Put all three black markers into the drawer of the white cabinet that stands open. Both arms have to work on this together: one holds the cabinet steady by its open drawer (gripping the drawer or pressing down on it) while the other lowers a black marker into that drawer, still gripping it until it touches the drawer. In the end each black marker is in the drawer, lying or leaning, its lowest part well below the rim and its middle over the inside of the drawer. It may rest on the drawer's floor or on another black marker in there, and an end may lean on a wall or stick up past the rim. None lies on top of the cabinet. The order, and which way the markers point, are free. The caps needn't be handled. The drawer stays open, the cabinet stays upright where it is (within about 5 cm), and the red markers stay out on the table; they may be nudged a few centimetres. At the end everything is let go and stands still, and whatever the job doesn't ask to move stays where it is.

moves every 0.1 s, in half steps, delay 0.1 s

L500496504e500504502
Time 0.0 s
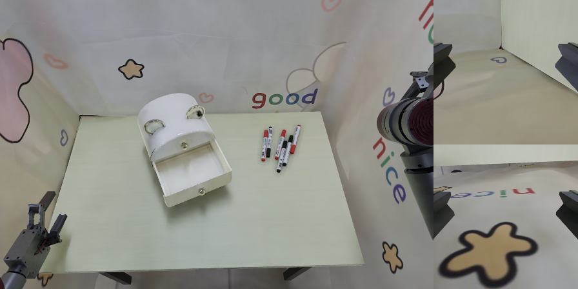C557 R614637358502600503499497600082e581588319 L387696327497536593503593464082e383648182

L501482520506498496500e498520510
L502464538515496489500e495538518
L501448556521496489500e495556528
L503434568523496489500e492570540
L505424574525494483500e492578552
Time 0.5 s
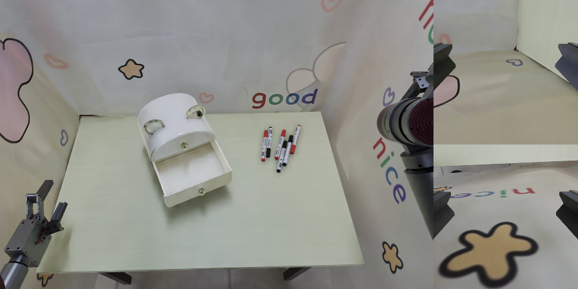C557 R614637358502600503499497600082e581588320 L387688335496527596507596473082e382656187

L508416580527496477500e493584564
L514410583529498479500e495588578
L520404583527500477500e496588592
L528404583525504479500e499584602
L540402580523508475500e501576612
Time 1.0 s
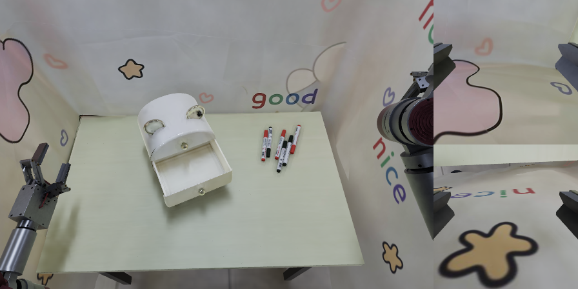C557 R614637358502600503499497600082e581588320 L390667355496506600522597495082e380676205

L553400574521512479500e503566620
L565398571521516483500e506554624
L575396563519520487500e508542627
L582398552516522491500e509530623
L588398540516524493500e509518617
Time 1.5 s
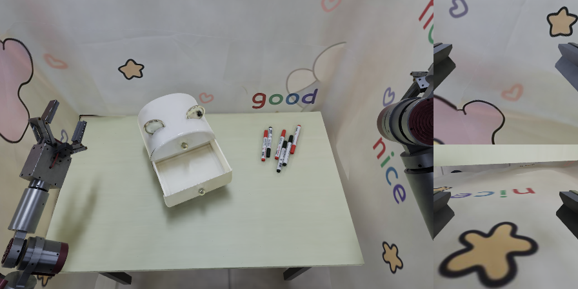C557 R614637358502600503499497600082e581588320 L405643373509489599535593507082e382691235

L589404528516524497500e509508609
L583410518514522501500e510500599
L574422509512520503500e508496586
L562434503510518502500e507492568
L546452500508514502500e506492550
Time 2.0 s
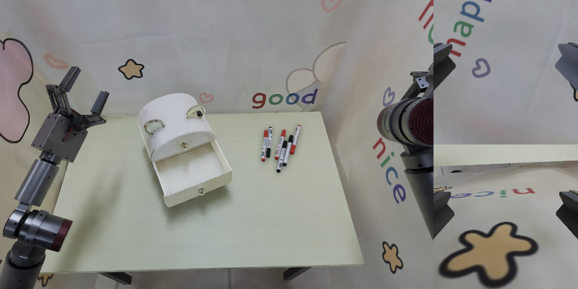C557 R614637358502600503499497600082e581588320 L426622379528478593536593511082e384693260

L530470499506508500500e503496528
L512486499e501498512
L504494500
hold
hold
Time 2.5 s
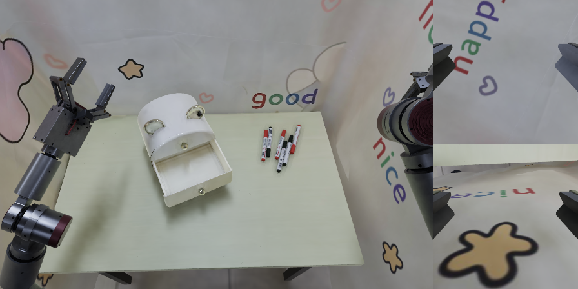C557 R614637358502600503499497600082e581588320 L431617378533475591536593512082e384692265

hold
hold
hold
L504504502496502496500e500500504
L516516505488508489500e503498512
L534532510477514481500e507496520
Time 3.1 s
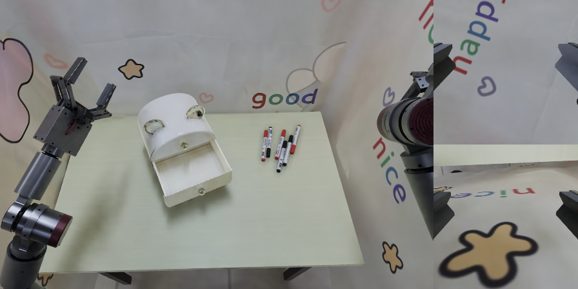C557 R614637358502600503499497600082e581588320 L432617379534477591538592509082e385692267

L550548510467520471500e511494533
L570558503457524468500e512492539
L588570492449528468500e516486549
L603578477443530467500e518484551
L614586455437532471500e520480555
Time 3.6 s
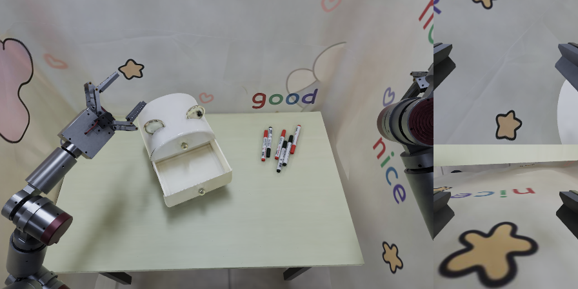C557 R614637358502600503499497600082e581588320 L449634379549501587560572465082e387690276

L615586433437532479500e519476557
L606588413437530487500e519474557
L589588398438528497500e521470557
L567584391442524505500e522468555
L545576392447520512500e520468551
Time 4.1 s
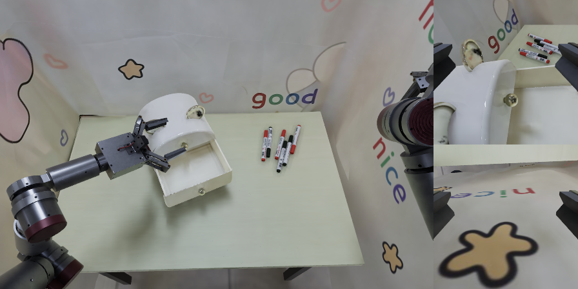C557 R614637358502600503499497600082e581588320 L476660358571539558553525419082e392684290

L523566399457516516500e516468545
L504556412465512518500e514472537
L493546430473510519500e513476531
L490532452483506515500e509482522
L491516474492504510500e505490512
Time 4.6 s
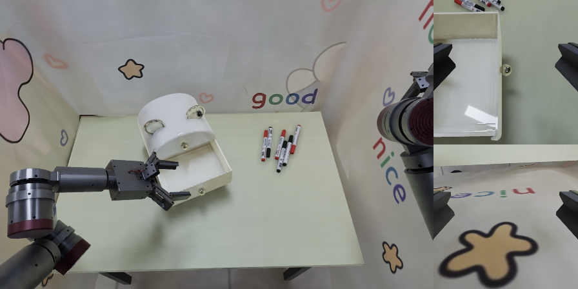C557 R614637358502600503499497600082e581588320 L480676334569566531541500409082e396677300

L496504490e502496504
hold
hold
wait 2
R494502504500494500500e500502502
R477510515496476502500e502508506
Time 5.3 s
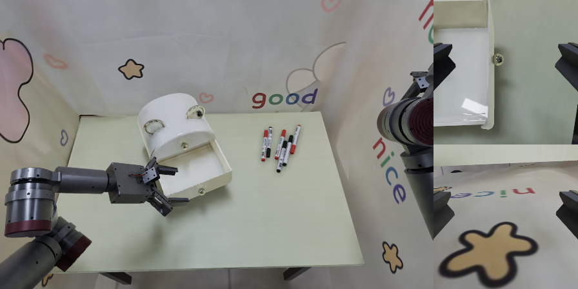C557 R614637358502600503498497600082e581589320 L479678332567568528540499408082e397676301

R457520524492452502500e508514510
R437532525488434503500e507520514
R421544516482420507500e509526516
R412554500475410513500e513530519
R411562478471406517500e513532521
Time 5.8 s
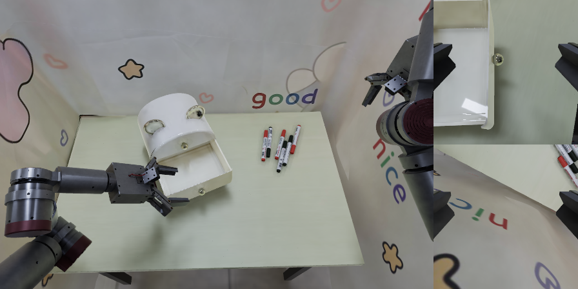C557 R598644363498600492443505582082e583593323 L479678332567568528540499408082e397676301

R414564454467406519500e511536519
R425562437463412520500e511534517
R439552427461420524500e515528515
R457540428465436522500e511524513
R475526439473454517500e502522506
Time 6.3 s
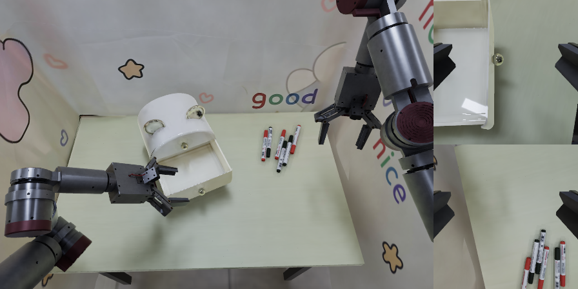C557 R577659348498592460401502510082e586601327 L479678332567568528540499408082e397676301

R488514463484476509500e498514502
R495506486494490504500e502506502
hold
hold
hold
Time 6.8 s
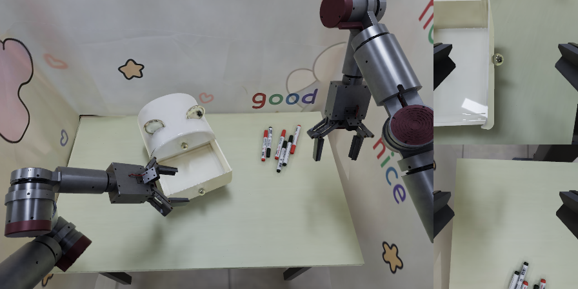C557 R575662342500587451400496493082e587603328 L479678332567568528540499408082e397676301

hold
R502502502e500500500
R504510510504492498500e500498500
R505518524510482496500e496496498
R506524534514474497500e496492498
R510528544516466497500e496492496
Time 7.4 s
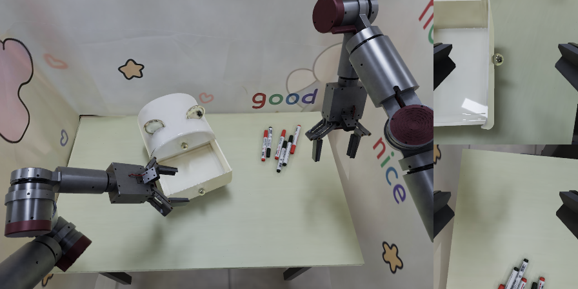C557 R576665345506589455401498483082e586603328 L479678332567568528540499408082e397676301

R512534555518458493500e498488496
R511536565520448491500e496486496
R511534573520440491500e494484494
R508534578519434489500e498484494
R506534582517428487500e496486494
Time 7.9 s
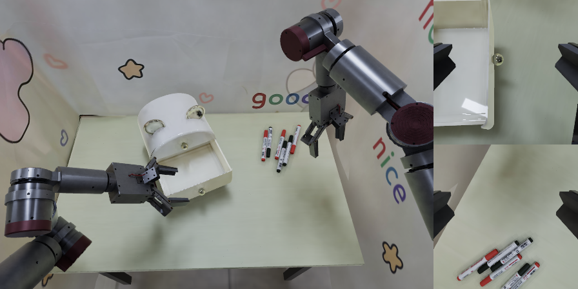C557 R579674361528594480421510439082e585600327 L479678332567568528540499408082e397676301

R498534582515422487500e498482494
R488532580509416484500e498482494
R483530573505416482500e490486492
R473536561501416482500e494484492
R466538549497414480500e496482492
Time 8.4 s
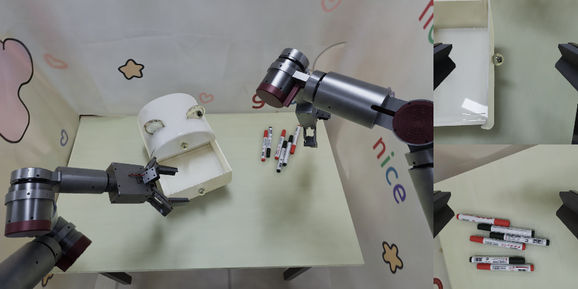C557 R577684382542589517489523403082e584596325 L479678331567568528540499408082e397676301

R462540534493416480500e496482492
R459546518489418481500e498482492
R462548502487422481500e500482494
R466548488487428481500e498486494
R469550477485436483500e498488494
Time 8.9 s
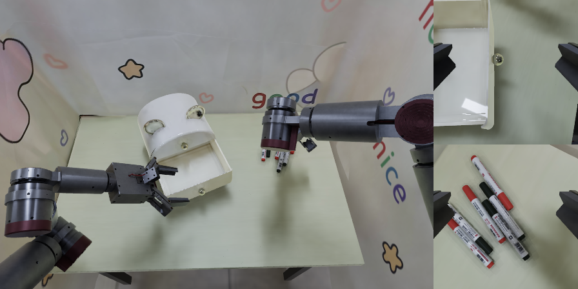C557 R567697387535585540564509424082e583592323 L479678331567568528540499408082e397676301

R473546471485444487500e498488494
R479542467486452489500e498488494
R487534469488462491500e498492496
R491524476490474494500e500494498
R495512486494484496500e500498498
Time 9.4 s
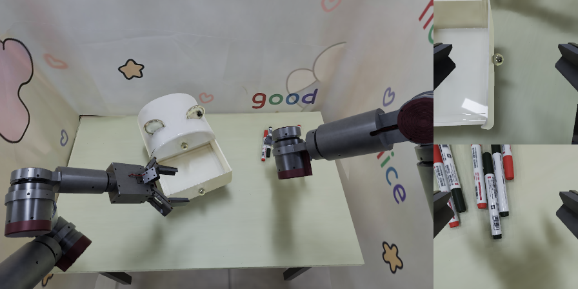C557 R561708380525587542591493460082e583589322 L479678331567568528540499408082e397676301

R498504496498494498500e500498500
hold
hold
hold
hold
R496510498500498504460 L494510504498498504460
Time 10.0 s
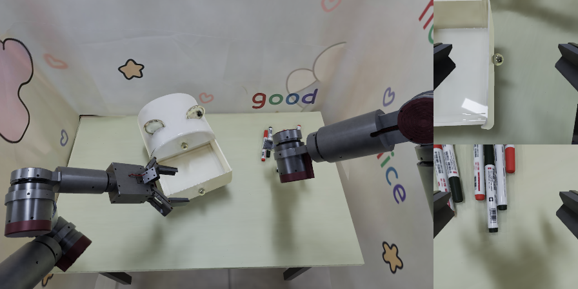C557 R561709378524587542593491465082e583589322 L479678331567568528540499408082e397675302

R492520496500498506460 L488520507496498510460
R488540489498494508462 L477536513493498520460
R483560485497492512482 L469550517491496528475
R487564487498494510495e488518503 L475554513493496522489
R490560490498494508500e480520499 L484552509495498512500
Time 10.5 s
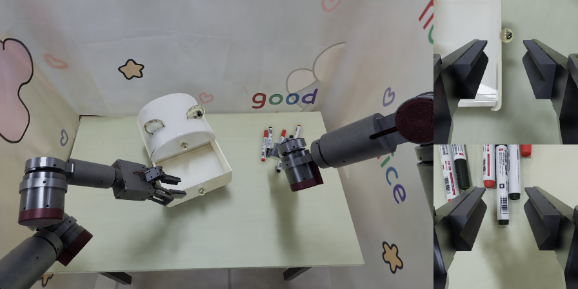C557 R557718377516589542595498468034e583592324 L474686334556579525542499409030e397673304

R494548494 L492550504498500506500
R500538496 L498546500
R502528498 L498536498
R500520498e476508491 L496528498e499522476
R500510504e476500489 L498514500e507514484
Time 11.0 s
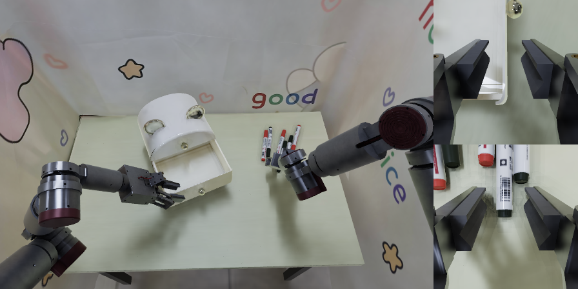C557 R557729375512590542596500471034e580597324 L472697335552582525542501409029e394677299

R502502508 L502506498
R502500508
R502500508
R502500504
Re492496494
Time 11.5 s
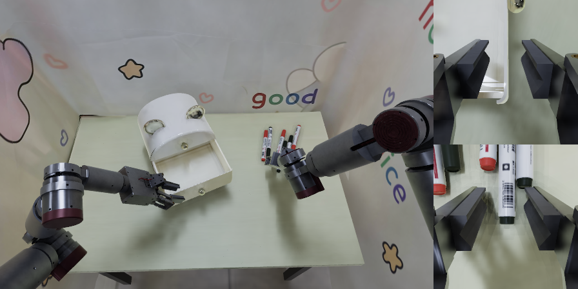C557 R557730377512590542596501471034e577597323 L472699335552582525542500409029e395678298

Re490496494
hold
hold
hold
R500500500500500500466 L500500498500500500471
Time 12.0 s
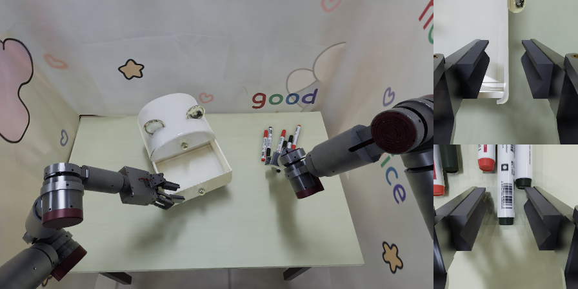C557 R557730377512590542596501471034e576597322 L472699335552582525542500409029e395678298

R500500500500500500466 L500500496500500500471
R500500500500500500480 L500500498500500500484
R500500500500500500487
R502486500500500496487
R500474500500500492487
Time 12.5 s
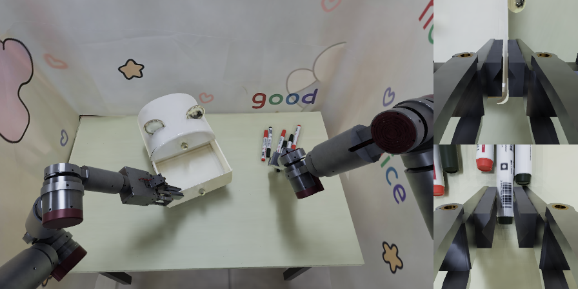C557 R557730377513590542596500471014e576596322 L472699335552582525543500410004e395678297

R492444496505492488490
R486420489505482482490
R469414483507460480490
R455420470507444482490
R449420466507434480490 Le512504495
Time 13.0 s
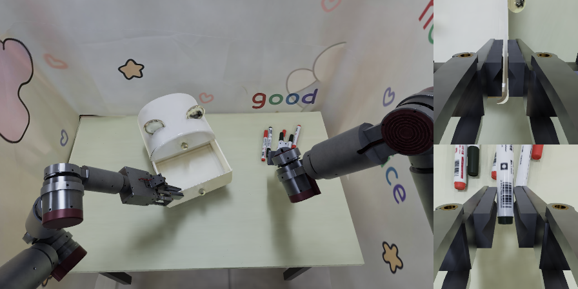C557 R553713374516586548599486492014e575586316 L472699335552582525543500410004e395679297

R445418466507432480490 Le512506495
R443420465507430480490e533442471
R446420464507430480490e543446480
R446422464505432480490
R443424465505434482490
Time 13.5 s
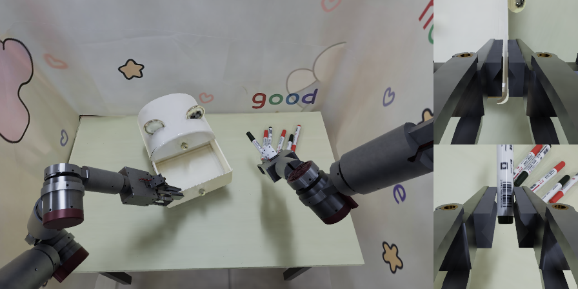C557 R539693363497582557577466553014e580571307 L473699335552582525543500410004e396679297

R437432469507434482490
R431440475509434482490
R423456485511434482490
R416468490513434483490e510500506
R408484498515434483490e497514516 Le512504495
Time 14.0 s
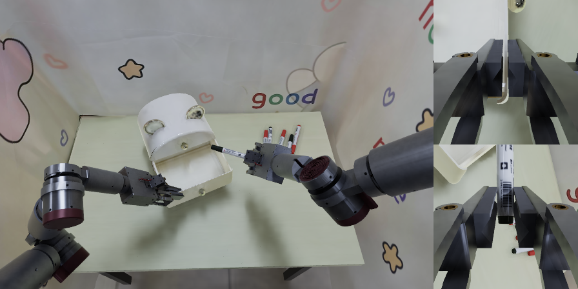C557 R520678356476580555521449584014e587563302 L473699335552582525543500410004e396679297

R402496504515434483490 Le512504495
R410508508513444485490
R417514510511454488490
R444516507506468492490
R466512504504484496490
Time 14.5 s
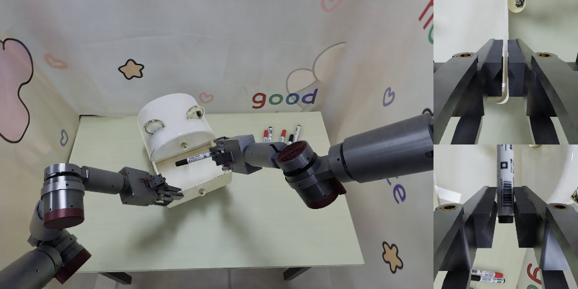C557 R496677358459578548468439573014e582568305 L472699335552582525543500410004e398680296

R484506503502494498490e482502489
R496504500e488496489
hold
hold
hold
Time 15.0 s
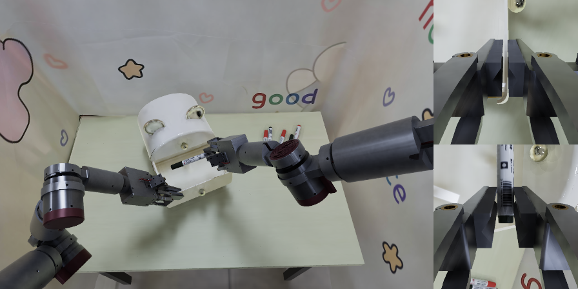C557 R493679358458578546464439571014e578570305 L472699335552582525543500410004e398680296

R496512506
R491524512
R485546517
R479562525
R477570525e459550514
R477570525e458552510
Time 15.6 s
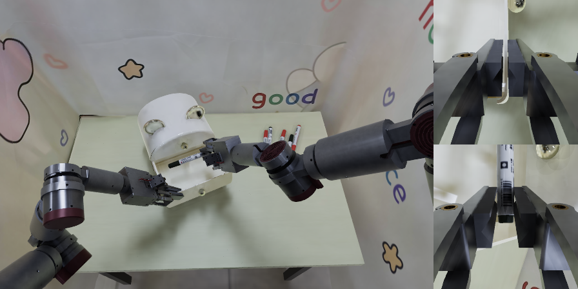C557 R489688364458578547465438570014e574577308 L472699335552582525543500410004e398680296

R479566523500496498490
R479562521
R487546515
R492530506
R494520506e478512489
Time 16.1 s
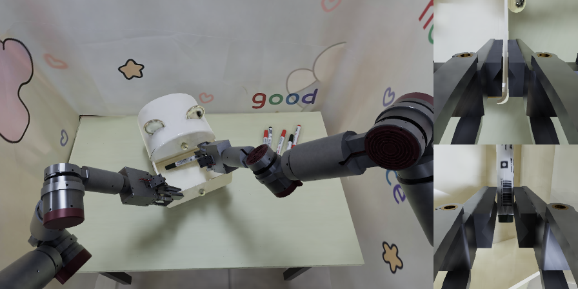C557 R484702370458578546464439570014e566589311 L472699335552582525543500410004e398680296

R494518506e479510485
R496510504
hold
hold
hold
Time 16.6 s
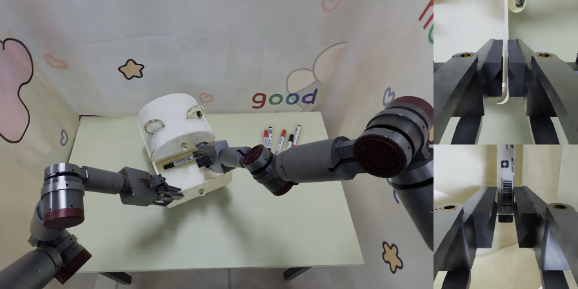C557 R483704371458578546464438570014e563591309 L472699335552582525543500410004e398680296

hold
R500500498500500500514
R500500498500500500509
R500500500500500500506
hold
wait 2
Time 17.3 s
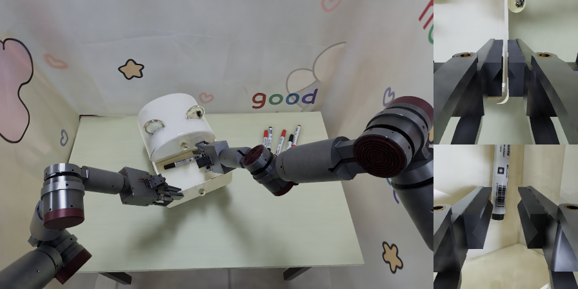C557 R483705371458578546464439570023e563591309 L472699335552582525543500410004e398680296

R506488494
R510476490
R519448481
R527426469
R531412467
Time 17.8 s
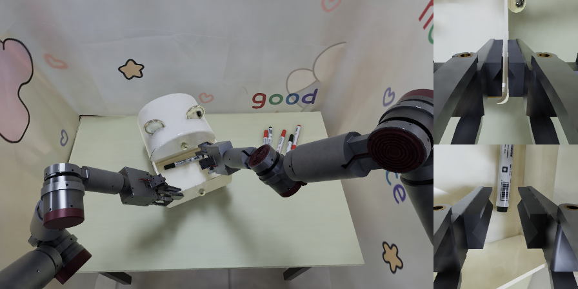C557 R487699366458579545463439570023e567584308 L472699335552582525543500410004e398680296

R533410467
R539422480500512504500
R542436492498524508500e518444449
R548468510495536512500e515470475
R551492526493546514500
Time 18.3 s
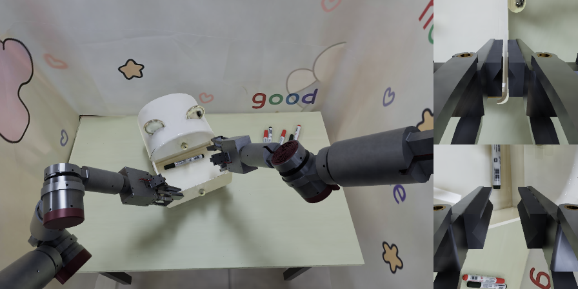C557 R497681361461578549476440576023e574567298 L472699335552582525543500410004e398680296

R563506535491556514500
R570510537489568518500
R572514537487570517500e507516526
R576516537487572517500e512520539
R578522538485572519500
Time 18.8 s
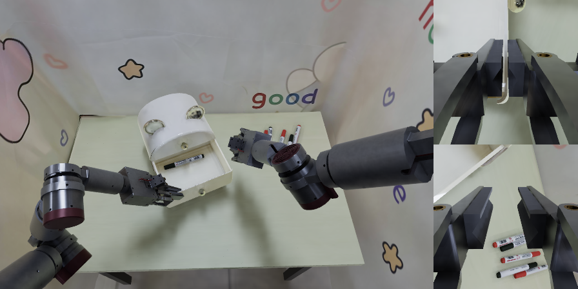C557 R515682370482578559533448579023e575568299 L472699335552582525543500410004e398680296

R576524537487570519500
R580530538487572519500
R580532538487572519500e514534547
R582540538487572519500e520542553
R584546538485572519500
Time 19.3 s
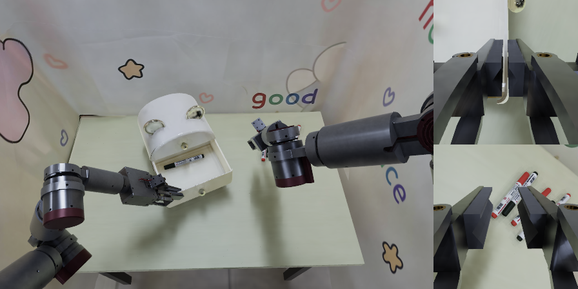C557 R536689381505584554585468542023e577576309 L472699335552582525543500410004e398680296

R586550538485572519500
R588554536485572519500
R579550532487564517500
R567546527489556516500
R545532518494538510500
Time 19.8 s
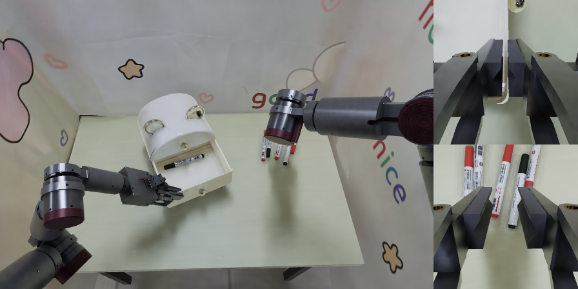C557 R558701391518592535598487485023e582588321 L472699335552582525543500410004e398680296

R530522509496522506500
R514510505498510504500
R504502502
hold
hold
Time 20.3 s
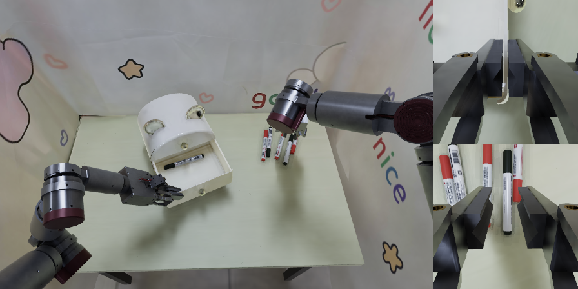C557 R563704393519594530595490470023e584593324 L472699335552582525543500410004e398680296

hold
R502514494
R502526490502500504500
R505552482502498508500
R509572474503500512500
R509574476504500510500
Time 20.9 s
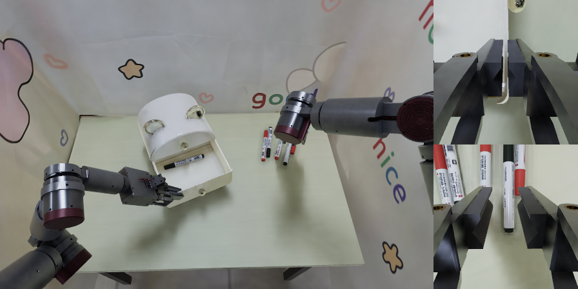C557 R564713390515594531595495469023e585593325 L472699335552582525543500410004e398680296

R507568480502498508500
R503558488
R500546496e472524499
R500532498e474520497
R502522498
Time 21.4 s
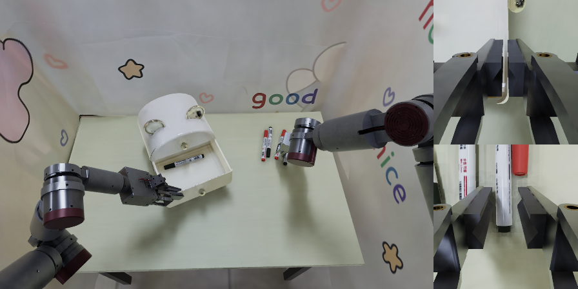C557 R565728387510594532595500469023e582596325 L472699335552582525543500410004e398680296

R500512500
R500504500
hold
hold
R498500500502500500478
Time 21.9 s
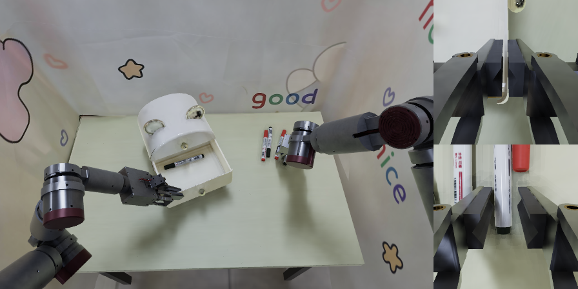C557 R565730387510594532595500469023e581598325 L472699335552582525543500410004e398680296

R500500500502500500478
R500500500500498500487
R500500500500500500487
R500500500500500500487
hold
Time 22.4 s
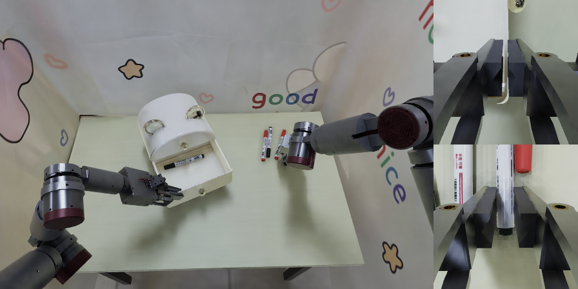C557 R565730387510594533595500470014e579597324 L472699335552582525543500410004e398680296

hold
R500486500506500496490
R500472502512500493490
R494438502525490485490
R488412499533484477490
R472412495525462475490
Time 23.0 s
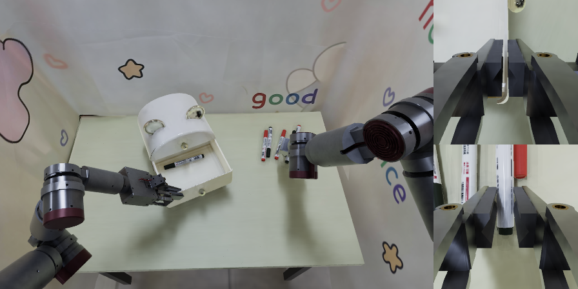C557 R565722386516588544596498471014e569592315 L472699335552582525543500410004e398680296

R459426484511446476490
R461438484505448480490e479458435
R465446486503454484490
R467454486501456486490
R469458487501458488490
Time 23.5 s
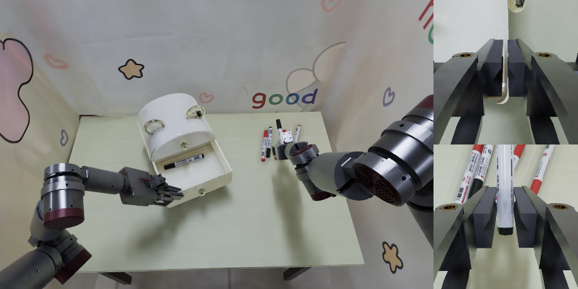C557 R556706382509582557597481513014e557581295 L472699335552582525543500410004e398680296

R463452482503450484490
R457442478503440482490
R449434476503434482490e622416550
R445430474503432484490e615420535
R437426471501426482490
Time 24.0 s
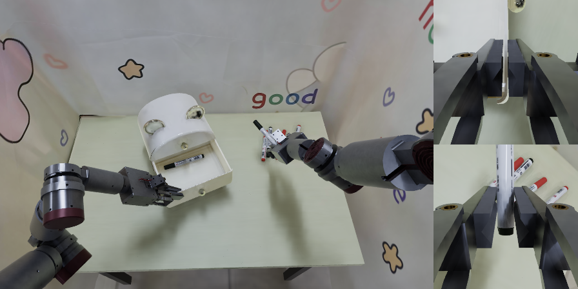C557 R545692376494582557573464559014e568567292 L472699335552582525543500410004e398680296

R443426473503430480490
R443430475505432478490
R437434473503432478490
R419450476505430476490e503492484
R405464480507430476490e498504508
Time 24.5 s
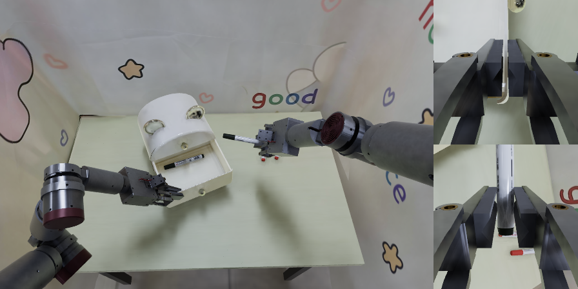C557 R528675368475584548512454588014e573559283 L472699335552582525543500410004e398680296

R387494483505436478490
R374518488505448480490
R390536493505462484490
R408544496505474488490e453560530
R438534497502484492490e475542529
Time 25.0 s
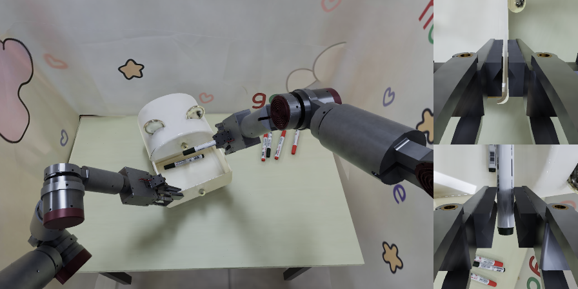C557 R498675366468586540463450579014e564568286 L472699335552582525543500410004e398680296

R464524498502488496490
R484512499
R496504498
hold
hold
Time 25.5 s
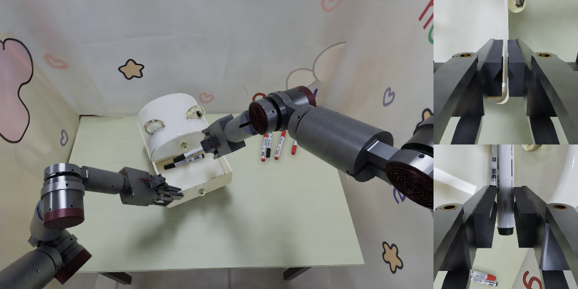C557 R492679365468587538457451576014e561574291 L472699335552582525543500410004e398680296

R496510502
R494522504
R494544506
R492560508
R490568506500498502490e500536542
R490570506e502538544
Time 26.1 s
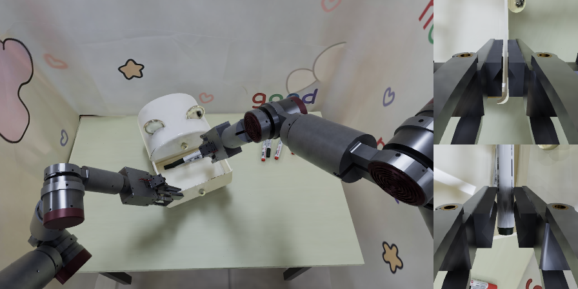C557 R490689367468587539457450575014e559579294 L472699335552582525543500410004e398680296

R492564506
R492560506500500500490
R494544504
R496530500e503520518
R496520500e505514518
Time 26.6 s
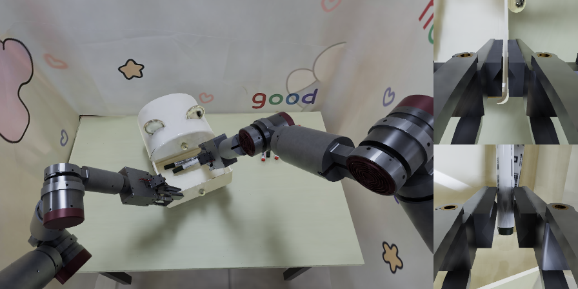C557 R488703368467586539457450575014e557588301 L472699335552582525543500410004e398680296

R496518502
R498510502
hold
hold
hold
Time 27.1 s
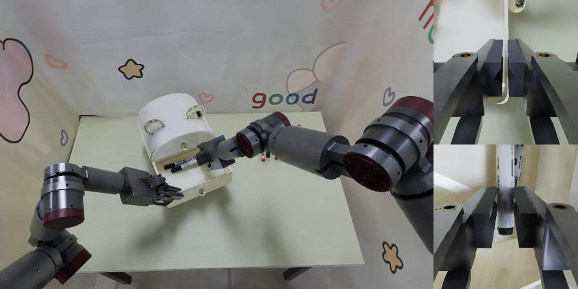C557 R486705369467586539458449575014e558590303 L472699335552582525543500410004e398680296

R500500498500498500514
R500500498500498500509
R500500500500500500506
hold
hold
hold
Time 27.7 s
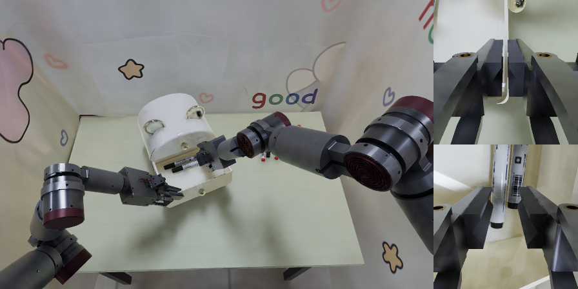C557 R487705369467586539457449575022e558590303 L472699335552582525543500410004e398680296

R502488498
R506476496
R510446494
R514422491
R514410493
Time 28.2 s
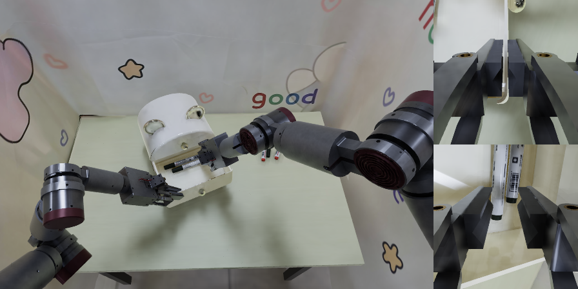C557 R489698367467586538456450575022e560584301 L472699335552582525543500410004e398680296

R514410491
R526428499498516504500
R538446508494528506500e525462485
R545478514490538508500e518478497
R553502522488544509500
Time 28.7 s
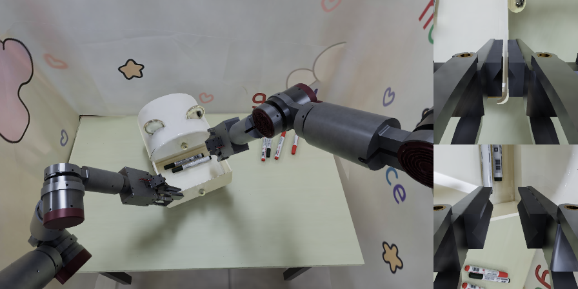C557 R496681366470587540470452583022e566572296 L472699335552582525543500410004e398680296

R563512525485556511500
R571514529481564511500
R571516531481564511500
R571520531483566513500
R571522531487568515500e503510518
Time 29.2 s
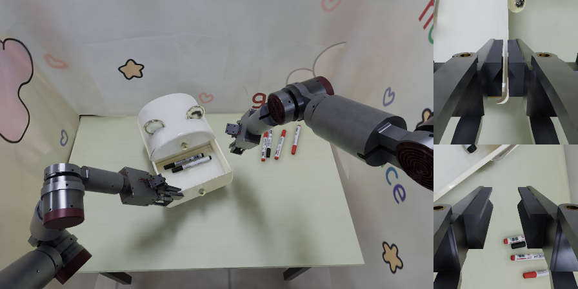C557 R514685374482591539526467590022e565572295 L472699335552582525543500410004e398680296

R569524533489568516500e507510524
R566530537491564516500
R562534541493566516500
R560536543497568518500
R558540543499566516500
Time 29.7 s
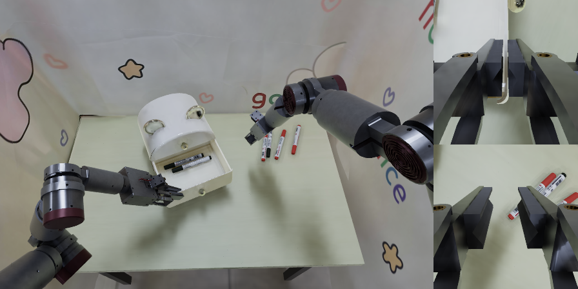C557 R532692384492592539582483556022e564577300 L472699335552582525543500410004e398680296

R556542547501566516500
R552544548505566514500e489544528
R544540540503558512500e497540530
R539536532502544510500
R527526521502530508500
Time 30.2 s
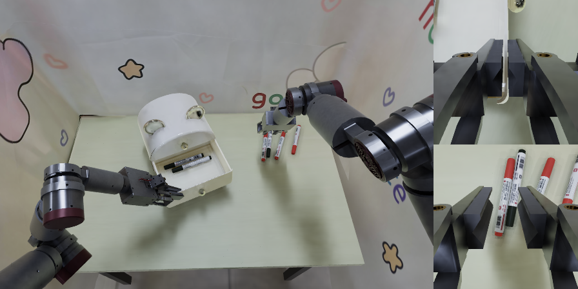C557 R545702396503591542600497498022e560587306 L472699335552582525543500410004e398680296

R515516513500518504500
R508506506500508502500
Re508498508
Re508496506
hold
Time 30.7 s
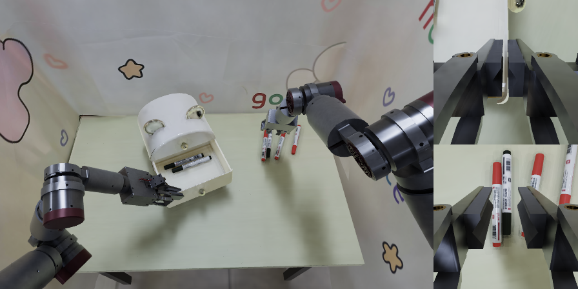C557 R549705398505591542599501486022e560591308 L472699335552582525543500410004e398680296

hold
hold
R500510490498502500500
R501520480
R502540458494500500500
R505556440490500502500e512494509
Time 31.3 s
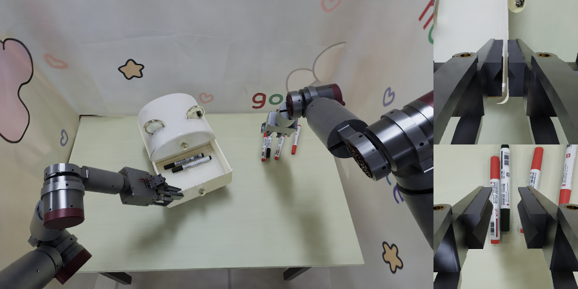C557 R549708395506591541599500485022e560591308 L472699335552582525543500410004e398680296

R505554444492500502500e515494513
R504548452494500500500
R504546460494502500500
R502546466e509510514
R501544480e511516519
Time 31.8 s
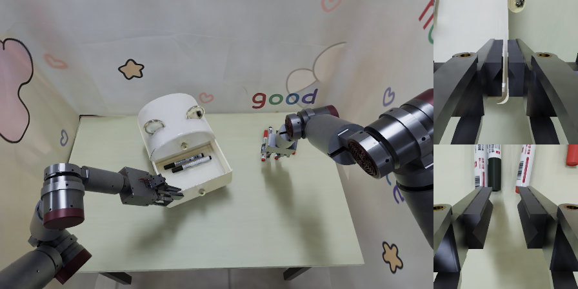C557 R550721383505593535599500484022e561592309 L472699335552582525543500410004e398680296

R500542494
R502532498
R502524498
R494512500
R490504500
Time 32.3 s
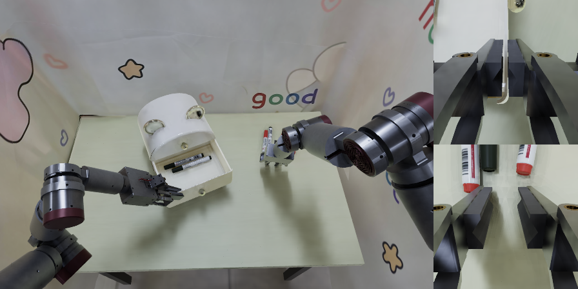C557 R550730381505594534599500485022e562596312 L472699335552582525543500410004e398680296

R488500501
R486500503e506504506
R486502501e508504508
R488502501
R496500510
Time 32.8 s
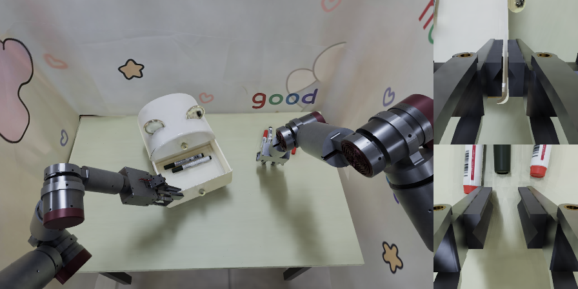C557 R547730381505594535599500484022e562598313 L472699335552582525543500410004e398680296

R501500516
R505502526
R506500534
R508502536
R508502536
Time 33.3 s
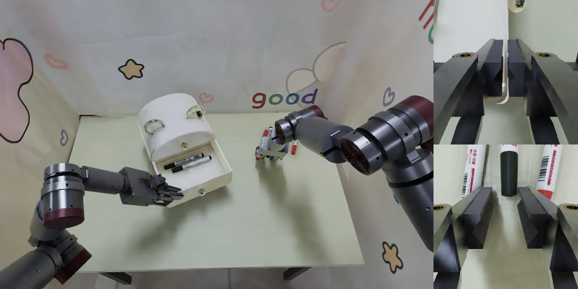C557 R546730388505594535599500484022e563601316 L472699335552582525543500410004e398680296

R507502528
R505502522e519514519
R504502510e515506513
hold
hold
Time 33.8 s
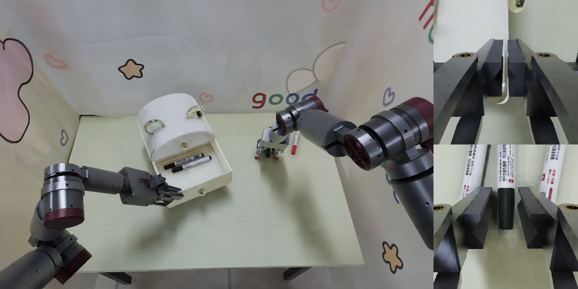C557 R548730394506594535599500485022e567605319 L472699335552582525543500410004e398680296

hold
R500500500498500502478
R500500500498500502478
R500500500500500500486
R498500500500500500486
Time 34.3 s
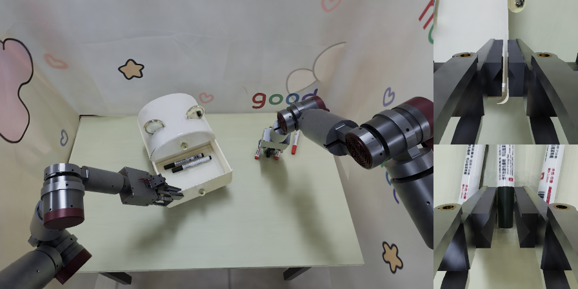C557 R548730394505594534599500484015e567604320 L472699335552582525543500410004e398680296

R500500500500500500486
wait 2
R500486500
R500474500500500496490
R494446494498492492490
R491424486496484490490
R477414469498468490490
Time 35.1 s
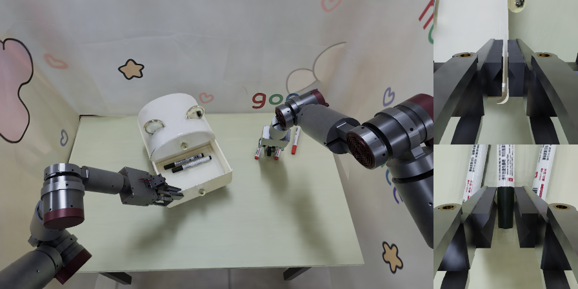C557 R548722392507594533599496488015e567599317 L472699335552582525543500410004e398680296

R468416451498452492490
R459410438496440494490
R455404428494432492490
R453402426494432492490
R451402424494432494490
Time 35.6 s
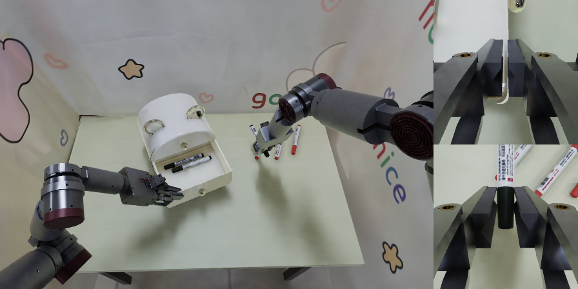C557 R538700376499595530590488541015e573578309 L472699335552582525543500410004e398680296

R451408430494430494490
R449412434496430494490
R444430445498432494490
R440444459500432494490
R433466477502432494490
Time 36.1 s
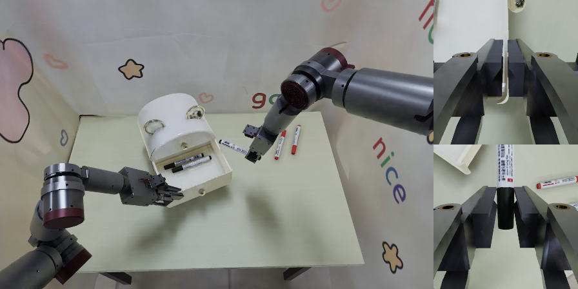C557 R524678358488597522542484589015e582567305 L472699335552582525543500410004e398680296

R428480491504432496490
R424502509508432498490
R417518522508432500490
R425530529506442500490
R435538531506452500490
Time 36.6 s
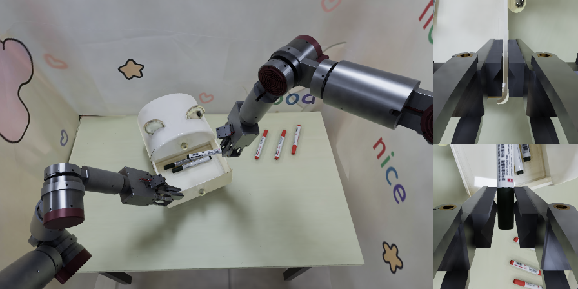C557 R503675360477596519478476595015e579577312 L472699335552582525543500410004e398680296

R455530522504468500490
R471522513502482502490
R488512505500492500490
R498506500
hold
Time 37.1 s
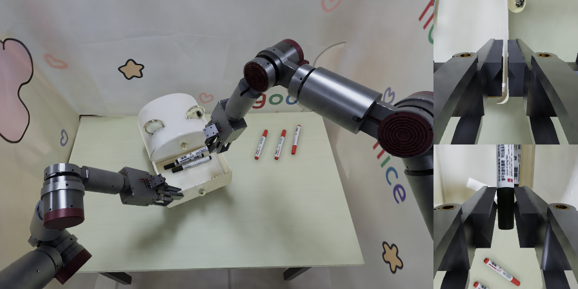C557 R494680365473595516458473587015e573590317 L472699335552582525543500410004e398680296

hold
hold
R498512498
R496522500
R496542500
R494560500
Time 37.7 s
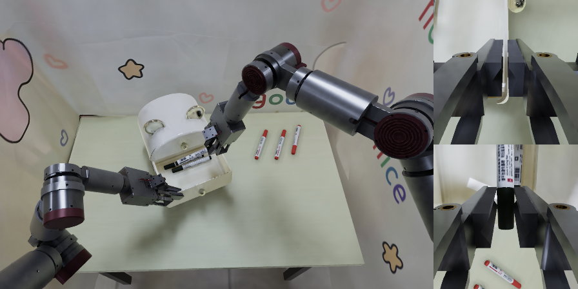C557 R494683365473595516458473587015e572592317 L472699335552582525543500410004e398680296

R494566498496500500490
R492568498
R492564498
R494560498
R496542498e480522493
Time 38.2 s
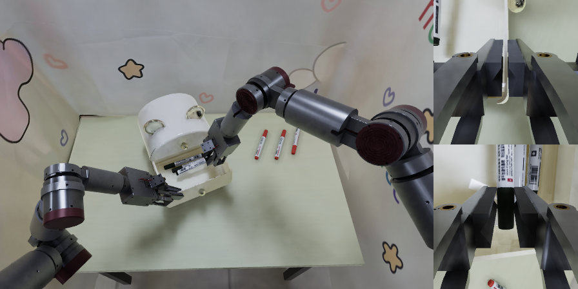C557 R492700365473595515458475587015e570600319 L472699335552582525543500410004e398680296

R498528496e482512491
R496516500
R498516500
R500512498
hold
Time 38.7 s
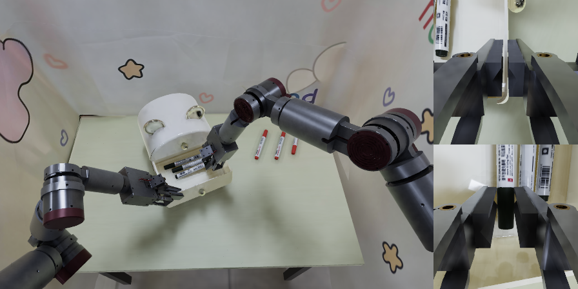C557 R491706365473595515458475587015e568603318 L472699335552582525543500410004e398680296

hold
hold
R500500500498500500514 L500500500500500500527
R500500500498500500512 L500500500500500500527
R500500500500500500509 L500500500500498500521
L500500500500500500505
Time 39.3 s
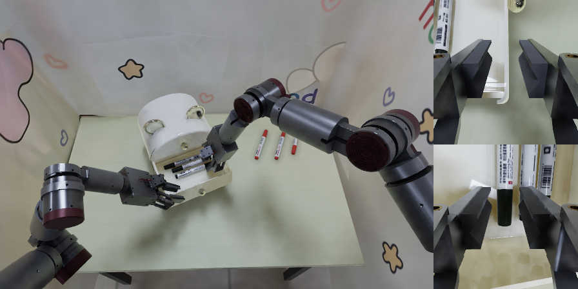C557 R491707365473595514458475587025e567604318 L472699335552582525542501409026e398680296

hold
hold
hold
R502488500
R504474500
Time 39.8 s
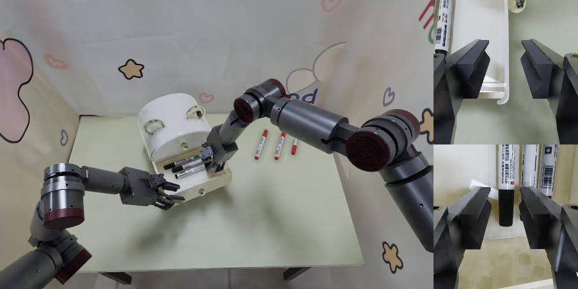C557 R491706365473595514458475587025e568603318 L473699335552582525542501409029e398680296

R506442502
R510416504
R512408505 L500486500
R514408505e507448484 L500474500
R532424499e525436485 L492460496
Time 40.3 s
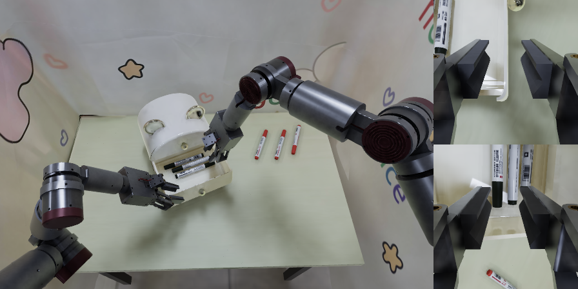C557 R494689365473595514457475587025e571593317 L472698334551582524542500409029e398679297

R550438494 L480450491
R566454493 L463456484
R575466487 L451468478
R556474493 L459480482
R536482496 L470486489e449482516
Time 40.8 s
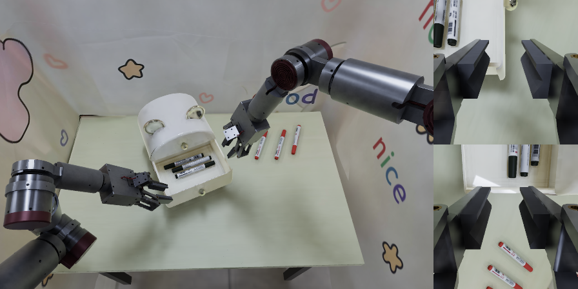C557 R509678361474596513457476587025e584577315 L465688330552582524542500409029e399675303

R516492497 L486492495e453484512
R504496500 L490500502
L498500500
hold
hold
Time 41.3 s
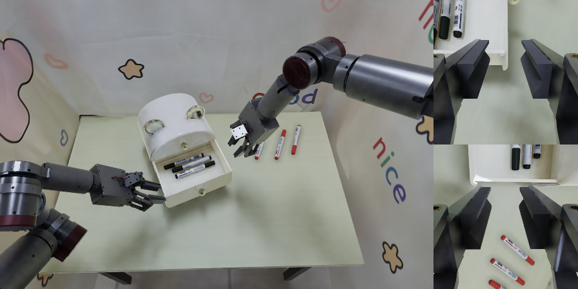C557 R512676361473595514458475587025e588574315 L461686329552582524543500410029e393672305

hold
hold
hold
hold
hold
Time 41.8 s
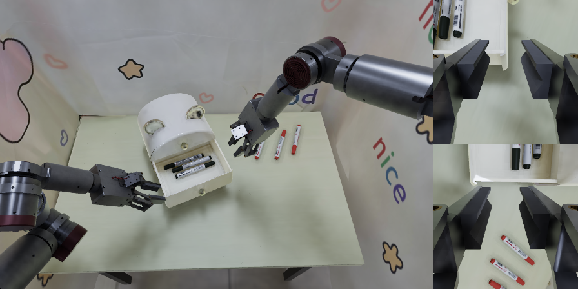C557 R512676361473595514458475587025e588574315 L461686329552582524543500410029e393672305

hold
hold
hold
hold
hold
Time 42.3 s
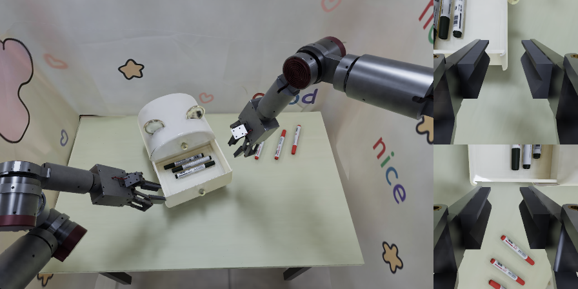C557 R512676361473595514458475587025e588574315 L461686329552582524543500410029e393672305

done
